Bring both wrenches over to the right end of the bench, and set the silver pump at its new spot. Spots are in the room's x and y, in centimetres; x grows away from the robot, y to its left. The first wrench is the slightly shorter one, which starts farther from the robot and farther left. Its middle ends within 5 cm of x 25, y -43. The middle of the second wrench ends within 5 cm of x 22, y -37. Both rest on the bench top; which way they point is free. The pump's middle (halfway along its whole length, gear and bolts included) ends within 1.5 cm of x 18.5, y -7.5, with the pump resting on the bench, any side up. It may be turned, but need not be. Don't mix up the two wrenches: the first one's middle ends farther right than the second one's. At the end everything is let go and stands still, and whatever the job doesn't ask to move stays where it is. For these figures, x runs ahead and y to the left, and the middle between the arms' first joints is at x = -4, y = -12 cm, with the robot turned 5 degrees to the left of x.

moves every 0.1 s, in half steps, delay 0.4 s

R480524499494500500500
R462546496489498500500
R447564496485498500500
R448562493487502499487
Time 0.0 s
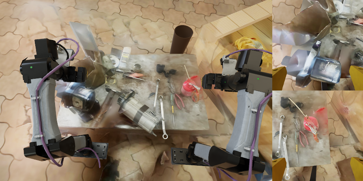C562 R589654338504587549600500492094 L429652350502587550600501493093

R452554493490504497487
R455552495492506497493
R455552495492506497486
R454554497490506497486
R454556497491506499493
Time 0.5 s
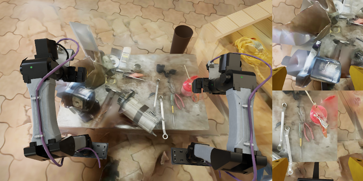C562 R581664338500592539600501497087 L429652350502587550600501493093

R454560499488506498487
R452568500487506499487
R451570500484506498493
R451572500484506498486
R450570499484506498487
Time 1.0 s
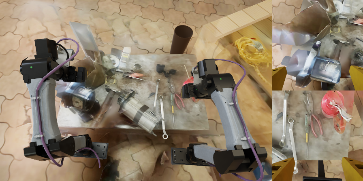C562 R568678336500596529600501499064 L429652350502587550600501493093

R452570498484506498494
R451572496484506498486
R451572496484504498486
R453568495484504498493
R466550496488504498500
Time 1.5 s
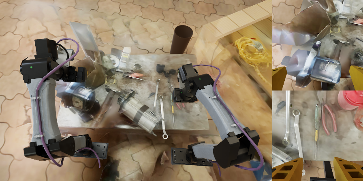C562 R557692335499598518600501501042 L429652350502587550600501493093

R470542495489504500500
R473538492489504500500
R474538489487502501500
R477538486487502499500
R481532486487502499500
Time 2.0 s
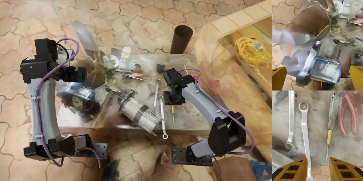C562 R547704336500600510600500501028 L429652350502587550600501493093

R483528485487502501500
R485524484487502501500
R484522483490502502500
R484522483488502503500
R484522483487500501500
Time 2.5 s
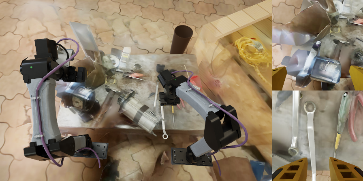C562 R543709337501600507600499501028 L429652350502587550600501493093

R490520480487500501500
R493514481489500500500
R493508483492502501500
R495508483492502501500
R497508482492502501500
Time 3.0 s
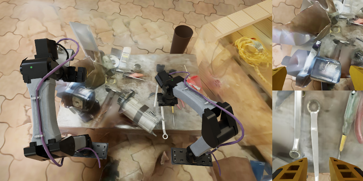C562 R541712337501600506600499501028 L429652350502587550600501493093

R497508482492500501500
R500508483492500501500
R498506486494500500500
R502504488493500499500
R503502492
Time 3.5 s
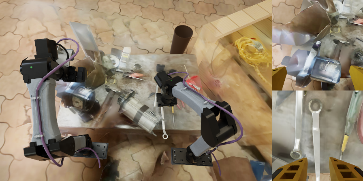C562 R540713337501600505600499501028 L429652350502587550600501493093

R504502494
R504498494
R503496497
R502496499
R501496502
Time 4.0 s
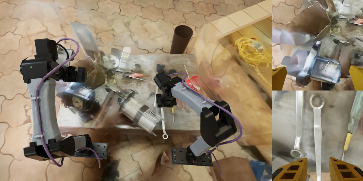C562 R540714335500600502600500501028 L429652350502587550600501493093

R499496503
R500496504
R498496505
R498496505
R498496505
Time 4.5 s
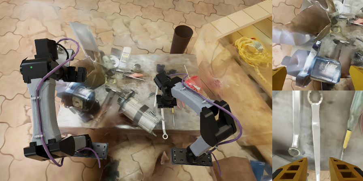C562 R540714334501600500600499501028 L429652350502587550600501493093

R496516506
R495532504503498503500
R493542505
R495546504
R495544504
R495540504
R495536504
R494532502
R494532502
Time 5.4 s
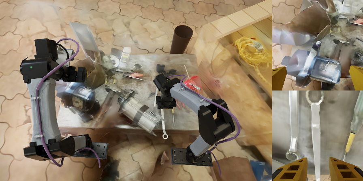C562 R540718334501600500600499501028 L429652350502587550600501493093

R496532501
R496532500
R497526499
R497520499
R497516499
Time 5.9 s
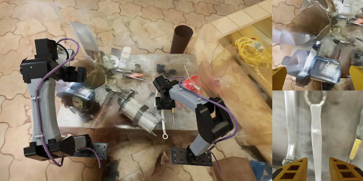C562 R540722335501600500600499501028 L429652350502587550600501493093

R497516499
R499514496
R499512496
R497506499
R496502501
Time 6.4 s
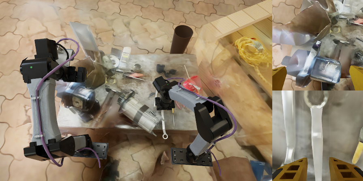C562 R540724335500600501600500501028 L429652350502587550600501493093

hold
hold
hold
hold
R502500499500500500472
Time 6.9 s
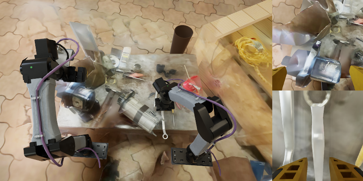C562 R540725335500600502600500501028 L429652350502587550600501493093

R502500499500500500472
R502500499500500500488
R502500499500500500488
R502500499500500500488
R512480497
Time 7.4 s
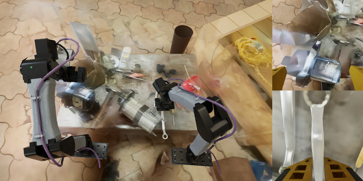C562 R539725335499600502600501501013 L429652350502587550600501493093

R524458495
R532438494
R539418491
R530424494
R515438500
R505456502
R503464503
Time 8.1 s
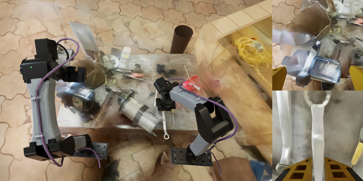C562 R542724334500600500600500502013 L429652350502587550600501493093

R502464506
R503464507
R501468508
R502476506
R501490502
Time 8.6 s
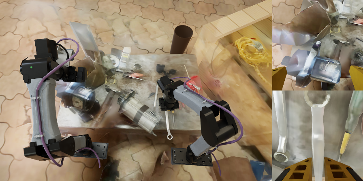C562 R544720332501600499600499502013 L429652350502587550600501493093

hold
hold
hold
hold
R529502497500502494490
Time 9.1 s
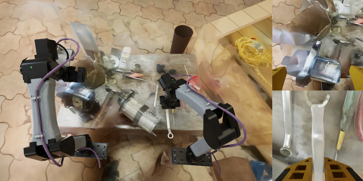C562 R544715333500600502600500502013 L429652350502587550600501493093

R559502491499502487490
R585502485500502483490
R573504479498500484490
R581510472495498478490
R587514469494496474490
R603514467494496470490
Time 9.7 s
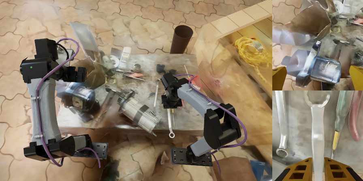C562 R547715334500600502600500501013 L429652350502587550600501493093

R585512470496496474490
R582520478496496474490
R578530484494496474490
R580536489494496474490
R572536497497496477490
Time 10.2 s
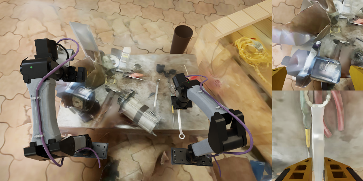C562 R562714332507600502600493497013 L429652350502587550600501493093

R555532502501494480490
R537538500500494483490
R525542498498496486490
R519544499497496486490
R518546497497498486490
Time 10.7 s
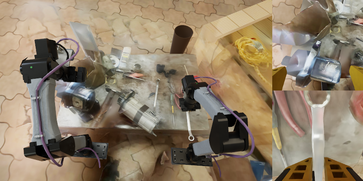C562 R574716330515599500599485497013 L429652350502587550600501493093

R518542497497498488490
R517540495497500488490
R517540495497500488490
R517544495497500488490
R517538493496500489490
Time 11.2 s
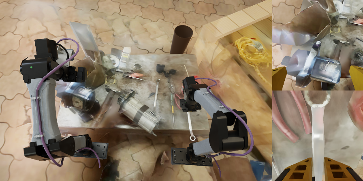C562 R576720331516599501599484499013 L429652350502587550600501493093

R517532493496500489490
R517526493497500488490
R517524493497500488490
R518524491496500489490
R518524491496500489490
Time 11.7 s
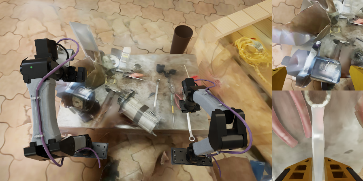C562 R576723331516599501599484499013 L429652350502587550600501493093

R516520491496500489490
R511512496499500492490
R507508495
R503506492
R501506491
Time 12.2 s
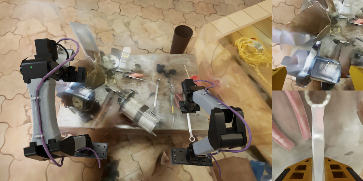C562 R577724331518598501598482499013 L429652350502587550600501493093

R501506491
R499506492
R499506492
R499506492
R499506492
R499504492
R501504491
R501504491496500500516
R501504491496500500516
R499500492496500500513
R494486507
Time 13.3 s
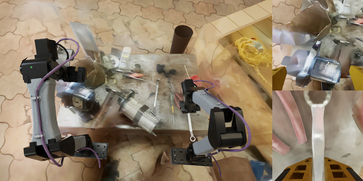C562 R578725331521598502598479499013 L429652350502587550600501493093

R490468513
R488452513505500502500
R471416520510502504500
R453382532515502505500
R429396544525506509500
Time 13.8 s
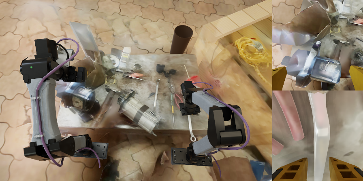C562 R579727328523597497597477500028 L429652350502587550600501493093

R415428541530510511500
R412464533530514516500
R408474539533516517500
R404476551539518521500
R398480563541518522500
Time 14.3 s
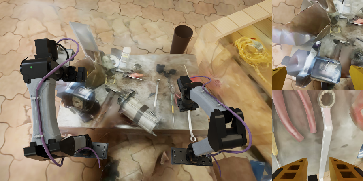C562 R572717332523597501597477501028 L429652350502587550600501493093

R424480557534516521500
R423482559534514521500
R414480565537514522500
R403480569539514521500
R416478564536512520500
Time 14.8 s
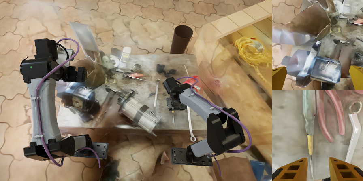C562 R557717334519597513598481495028 L429652350502587550600501493093

R427472566536512520500
R434466566535512518500
R433466564533510517500
R436466560531508518500
R443464557529508519500
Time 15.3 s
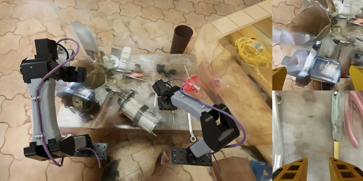C562 R546720337516597521598486490028 L429652350502587550600501493093

R448464553526506517500
R449464551524506516500
R448464549524504516500
R450464548524504516500
R450464548524504516500
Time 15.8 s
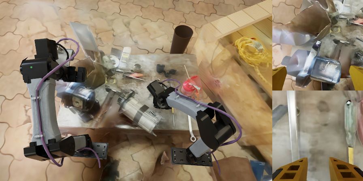C562 R539720342514594530598490484028 L429652350502587550600501493093

R456464546521504515500
R461462542519502514500
R464460540519502514500
R466460539519502514500
R466462538519502514500
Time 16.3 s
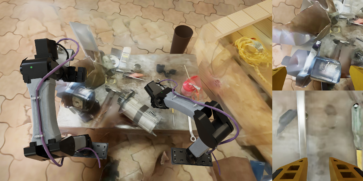C562 R536721343513593533598492482028 L429652350502587550600501493093

R466462538517500515500
R470466532516500513500
R480476521510500509500
R490486508504500505500
R497490503
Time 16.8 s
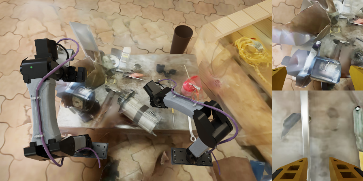C562 R535720344513593535598493481028 L429652350502587550600501493093

R498494501
R500496500
R500496500
R500496500
R500496500
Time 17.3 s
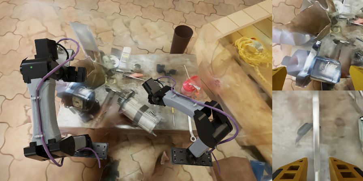C562 R531717349509591540598499481028 L429652350502587550600501493093

R500496500
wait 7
R500520504500498500500
R499534509
R498542512
R502554510
R507564506496498495500
R512568502493498494500
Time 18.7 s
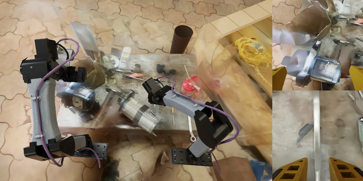C562 R531716349508591541598500481028 L429652350502587550600501493093

R513566499493498494500
R513558499493498494500
R514558498491498495500
R514560498491498495500
R516560496491498495500
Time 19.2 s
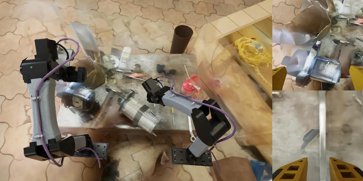C562 R529718352506589545598503482028 L429652350502587550600501493093

R513556490491498493500
R514550488491498493500
R514546486491498493500
R514546486491498493500
R514546486491498493500
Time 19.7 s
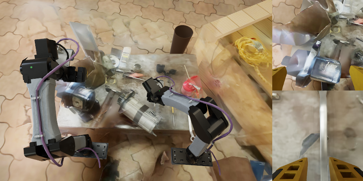C562 R530721355505589545598504481028 L429652350502587550600501493093

R512540487491498495500
R508522493
R502506499
hold
hold
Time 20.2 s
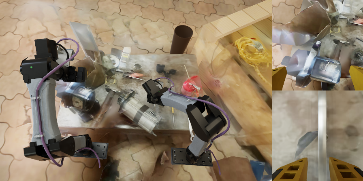C562 R531725353507590543598501482028 L429652350502587550600501493093

hold
hold
hold
R502502499499502498472
R502500499500502500472
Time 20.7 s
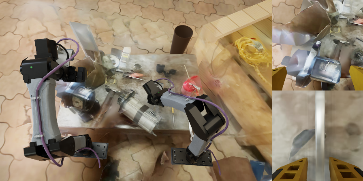C562 R531727353507590542599500483028 L429652350502587550600501493093

R502500499500502500488
R502500499499500498488
R502500499500502500488
R518480497
R534458493
R550438491
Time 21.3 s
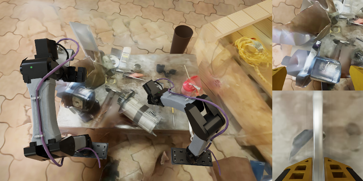C562 R531727353507590542598501483013 L429652350502587550600501493093

R558418488
R535424495
R514444497505494502490
R500468496503494501490
R497474499
R497472503504496500490
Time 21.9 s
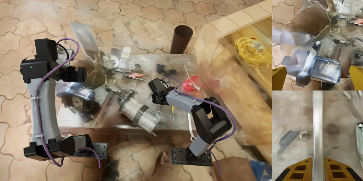C562 R539722352509591540598500480013 L429652350502587550600501493093

R498472505507496501490
R496472506507498501490
R495472509508498503490
R497482508
R496490506
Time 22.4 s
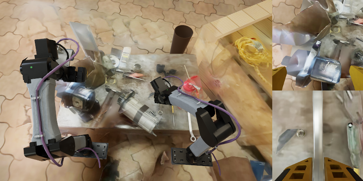C562 R540720351509592538598499481013 L429652350502587550600501493093

R496494506
R496494506
R496494506
R496494506
R498496505
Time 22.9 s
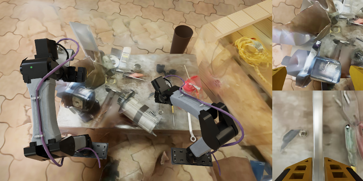C562 R540717351507591541598500483013 L429652350502587550600501493093

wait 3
R529474482512500497490
R558448462526500494490
R587428443536502492490
R603426441540504488490
R610436447541504484490
R612448446537504481490
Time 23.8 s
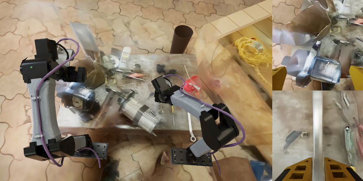C562 R540714350506590544599502483013 L429652350502587550600501493093

R606468449527504481490
R598484454519502482490
R587498459510500483490
R580514457501496487490
R571522456494492491490
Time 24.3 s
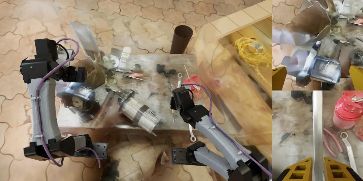C562 R558696338506573568598507483013 L429652350502587550600501493093

R563526458491488495490
R555538461490484497490
R549546465492480501490
R544548469493476503490
R526562483483472507490
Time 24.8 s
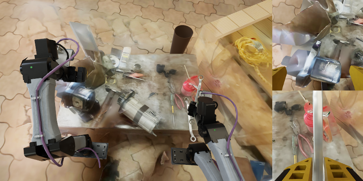C562 R579690329518565574597501475013 L429652350502587550600501493093

R507576497474468510490
R486598514465468514490
R481610516462476518490
R483588516473486513490
R489576522479490506490
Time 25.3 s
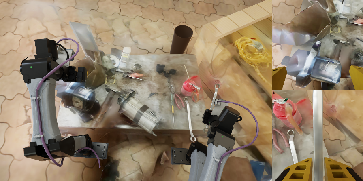C562 R596695320523569568595497470013 L429652350502587550600501493093

R498568522484496502490
R503566523483500500490
R502564516486502502490
R502556510492504501490
R503548507
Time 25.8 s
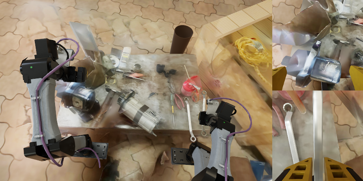C562 R593711320508586551598501482013 L429652350502587550600501493093

R502544506
R500542504
R497536503
R496536501
R496538501
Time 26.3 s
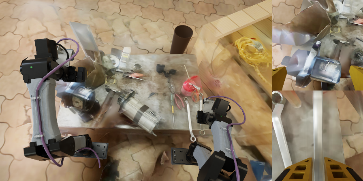C562 R593720322507590542599499484013 L429652350502587550600501493093

R496542500
R496536500
R496528500
R496522500
R495524498
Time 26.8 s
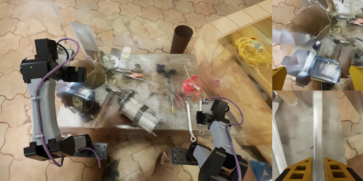C562 R594723323508590543599499484013 L429652350502587550600501493093

R494524496
R494524496
R494520496
R496510500
R499502503
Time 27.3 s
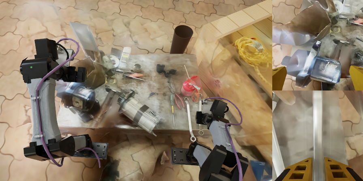C562 R594724323508590543599499483013 L429652350502587550600501493093

hold
hold
hold
R499504496
R499502496
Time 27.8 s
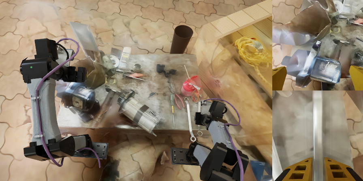C562 R593727323507590543598500482013 L429652350502587550600501493093

hold
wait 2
R500500500498500501520
R500500500498500501520
R499498498498500501516
R499494496
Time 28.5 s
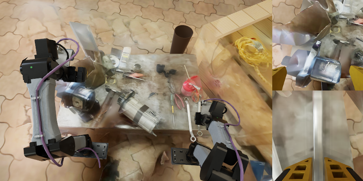C562 R593727323508590543598500482013 L429652350502587550600501493093

R498482490
R496468484
R485434467501496502500
R475406454501492502500
R447422448504478505500
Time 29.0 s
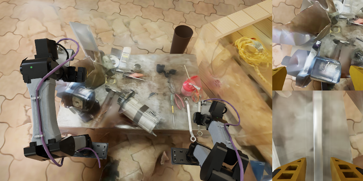C562 R593727323508590543598500482032 L429652350502587550600501493093

R417458445504464511500
R422498450495468515500
R412512453497462514500
R404516455499460513500
R416520458499464513500
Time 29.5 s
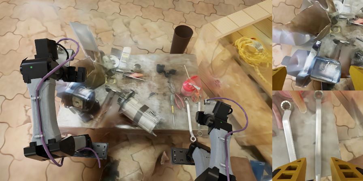C562 R592712320510585551599497485032 L429652350502587550600501493093

R417510460503464512484
R414510459503464514484
R424514462500468511492
R422514460503470512484
R422514460503470512484
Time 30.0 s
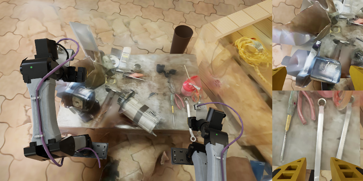C562 R578710316497581558600499507032 L429652350502587550600501493093

R438514464501476508500
R448512467502482506500
R449512471503484503500
R458512476505486502500
R464510484507490501500
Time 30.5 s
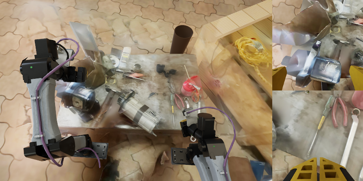C562 R560708311473574562593502537000 L429652350502587550600501493093

R471504497512498502500
R460498497514490503500
R474494506515498505500
R484492515515504505500
R484494513512504504500
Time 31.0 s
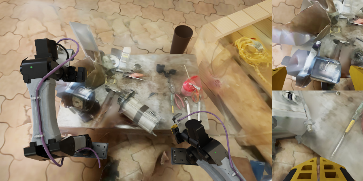C562 R547709304459572556583504556000 L429652350502587550600501493093

R477494507512498504500
R479496506510498503500
R484498509510500503500
R487500510509500501500
R486500508509500501500
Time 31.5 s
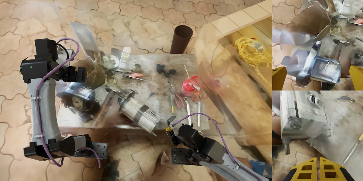C562 R540708302452568555577502564000 L429652350502587550600501493093

R485500506509498501500
R488502507507500501500
R495500509507504501500
R500502511504506500500
R502502510504506499500
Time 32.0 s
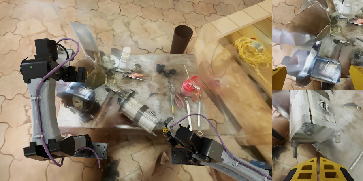C562 R536708301448565555573501569000 L429652350502587550600501493093

R504504509504506499500
R504504509504504499500
R503502507
R502500506
R499500503
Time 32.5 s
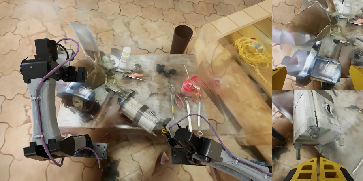C562 R535707301446564555572500570000 L429652350502587550600501493093

R501500502
hold
hold
hold
R494512507
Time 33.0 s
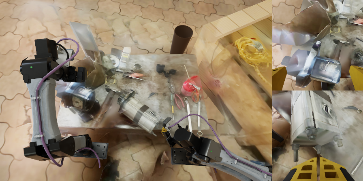C562 R535708302447563557573499569000 L429652350502587550600501493093

R490526513498500501500
R483536517
R476538514496494501500
R467526513498492505500
R462518513499490507500
R461502511499490509500
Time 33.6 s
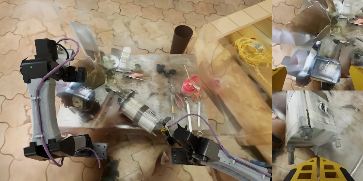C562 R536711304450564559575498566000 L429652350502587550600501493093

R463494510500490511500
R464486508502490510500
R466488507501492508500
R470490506499492507500
R470490506499492507500
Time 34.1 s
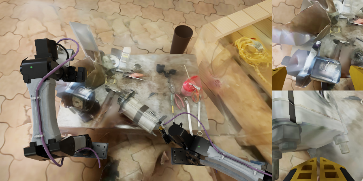C562 R534718307453567558576497565000 L429652350502587550600501493093

R465484510501492508500
R460482514501492508500
R457480517502492510500
R449468523504492516500
R440456528507492519500
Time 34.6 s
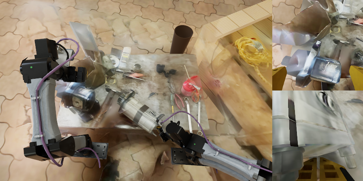C562 R531719310453567558575497566000 L429652350502587550600501493093

R433448531509492522500
R500500500500500500500
R500500500
R514502488
R513506488
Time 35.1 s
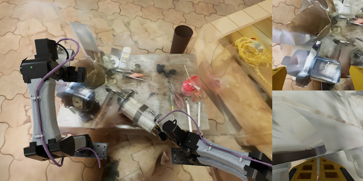C562 R530723311457571555576495565000 L429652350502587550600501493093

R511506489496498495500
R511512489494498491500
R511512489494498491500
R509512490494498491500
R509510490495498493500
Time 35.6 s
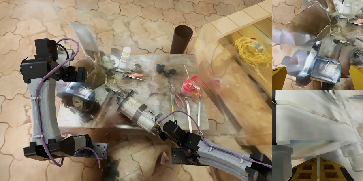C562 R530722311455568557576496565000 L429652350502587550600501493093

R506508493496498495500
R503504497
hold
hold
R497496499
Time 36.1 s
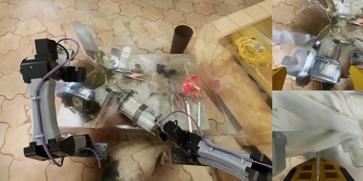C562 R531723310456570556576496565000 L429652350502587550600501493093

R496496500
R500486494502494506500
R506478487504488511500
R506468478506482515500
R508476467503474514500
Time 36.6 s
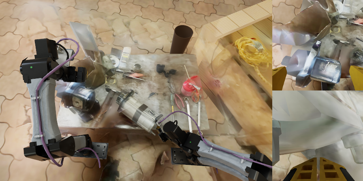C562 R532724310458572555576495565000 L429652350502587550600501493093

R510498459499470507500
R511510457494470502500
R506522461493476499500
R498524468492480497500
R495524476491486495500
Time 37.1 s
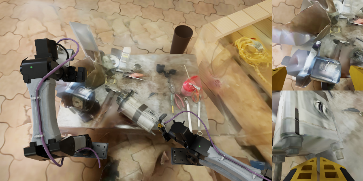C562 R532714310446560559573498569000 L429652350502587550600501493093

R496520484492490497500
R496516489493494499500
R496514489494494500500
R497512493496496500500
R498508494
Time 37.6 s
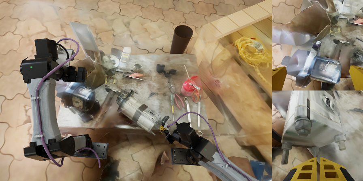C562 R534714306441560554566498575000 L429652350502587550600501493093

hold
hold
hold
R487494512502498506500
R477488522506498509500
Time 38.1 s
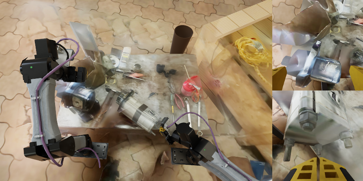C562 R533716305439561551564499577000 L429652350502587550600501493093

R468484528510498513500
R461472533516498519500
R462462535520500522500
R465460531519500520500
R467456531518500519500
R468456528515502516500
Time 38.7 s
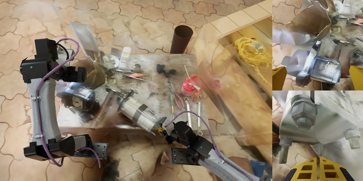C562 R532719305440564548564501577000 L429652350502587550600501493093

R470458527512502513500
R470456527512502513500
R470450532512504514500
R467442535515504516500
R465438536516504517500
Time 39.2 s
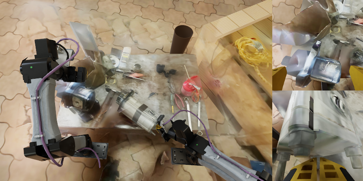C562 R528718309437559550563501578000 L429652350502587550600501493093

R464436538517504517500
R461430542519506520500
R458424545522506521500
R457418548522506523500
R457412549525506524500
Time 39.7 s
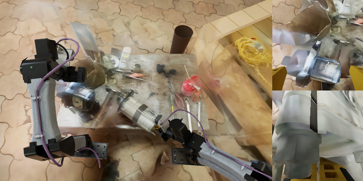C562 R527721309439563547562501578000 L429652350502587550600501493093

R462412545526506528500
R467414541528506527500
R473418539528506527500
R477426535526506526500
R480430532526506526500
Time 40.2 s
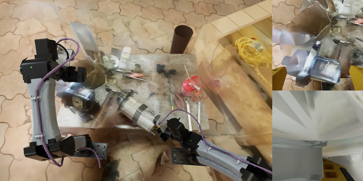C562 R527724308441567545562502579000 L429652350502587550600501493093

R483436526524506523500
R483440526522506521500
R483444526521506520500
R483448528517506517500
R483450528517506517500
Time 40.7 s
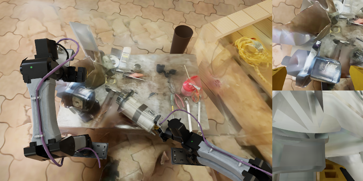C562 R527722308439564546562502579000 L429652350502587550600501493093

R483450528517506517500
R483450526517506517500
R483450526517506517500
R483450526517504517500
R484452526517504517500
R484454524517504515500
R481454523517502515500
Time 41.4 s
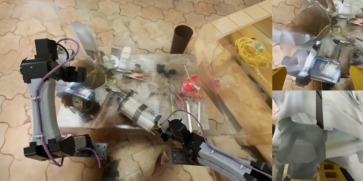C562 R527721309438563547562502579000 L429652350502587550600501493093

R481456523517502515500
R484456524517504515500
R484456524517502515500
R484456524517504515500
R484456524517502515500
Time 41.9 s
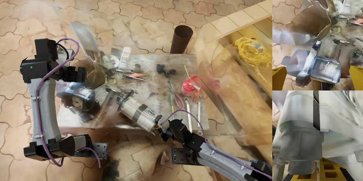C562 R527721309438562548562502578000 L429652350502587550600501493093

R481456523516502513500
R484456524516502513500
R481456523516502513500
R484456524516502513500
R483456522516502513500
R500500500500500500500
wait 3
R504496499
R509494494
R511494491
R516498485
R516510485493498494500
R516520485490498491500
R513528484487498488500
R513530484487498488500
R513530484488498487500
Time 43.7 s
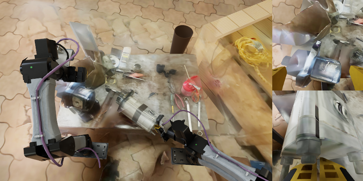C562 R527716309435556552563501578000 L429652350502587550600501493093

R513530484487498488500
R513530484488498487500
R513528484488498487500
R511528485488498487500
R509524485489498489500
R508520488493498492500
R505514491496498495500
R502506495
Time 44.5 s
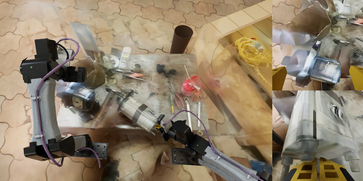C562 R527715309435555552563501577000 L429652350502587550600501493093

hold
hold
hold
hold
hold
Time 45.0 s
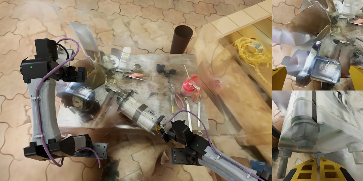C562 R529719308438561550563501578000 L429652350502587550600501493093

hold
hold
hold
R493502505
R487504512502500499500
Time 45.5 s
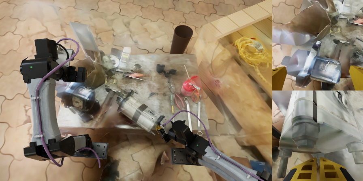C562 R529718308438560550563501578000 L429652350502587550600501493093

R481504516
R478496520506500504500
R474478526513502510500
R470466532514502514500
R470464532513504512500
R467460535513504510500
R464450538514504514500
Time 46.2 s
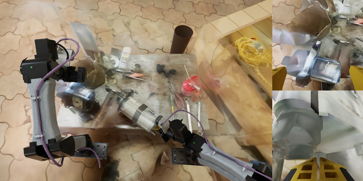C562 R528722308439564547562502578000 L429652350502587550600501493093

R460444544517506515500
R457438548518506519500
R453438549521506520500
R455440548521506520500
R457440548522506521500
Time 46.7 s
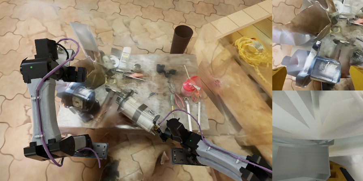C562 R526724308440567545561502579000 L429652350502587550600501493093

R500500500500500500500
hold
hold
hold
R501504497
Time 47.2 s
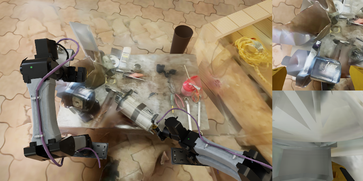C562 R524723309440567544561502579000 L429652350502587550600501493093

R501504497
R510496494
R517486489
R533468476
R546460464
R559438455493500492540
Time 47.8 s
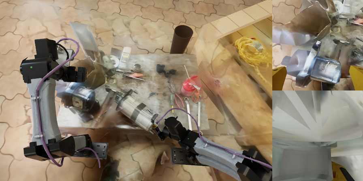C562 R524723310440567544561502579000 L429652350502587550600501493093

R567426447489500489540
R553458455485498484526
R539504463483498483500
R523536471480498482500
R514526481487498488500
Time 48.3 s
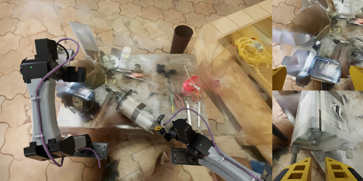C562 R529709307436559549561500579028 L429652350502587550600501493093

R507512491493500494500
R505506496
hold
hold
hold
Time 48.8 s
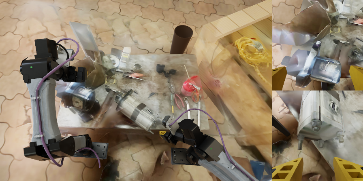C562 R534706302439566545561501579041 L429652350502587550600501493093

hold
hold
hold
hold
R498496501
R498496501
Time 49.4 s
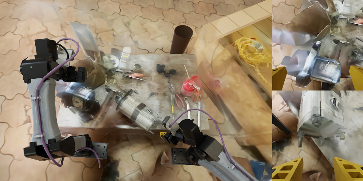C562 R535707301440567544561502580041 L429652350502587550600501493093

R498496501
hold
hold
hold
hold
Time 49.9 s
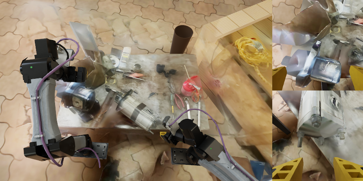C562 R535707301440567544561502579041 L429652350502587550600501493093

hold
hold
hold
hold
hold
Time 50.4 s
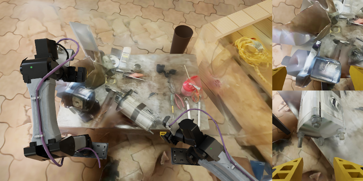C562 R535707301440567544561502579041 L429652350502587550600501493093

hold
hold
hold
hold
hold
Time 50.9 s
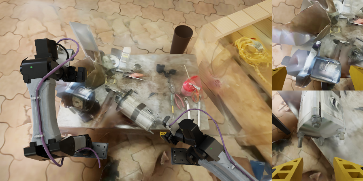C562 R535707301440567544561502579041 L429652350502587550600501493093

done
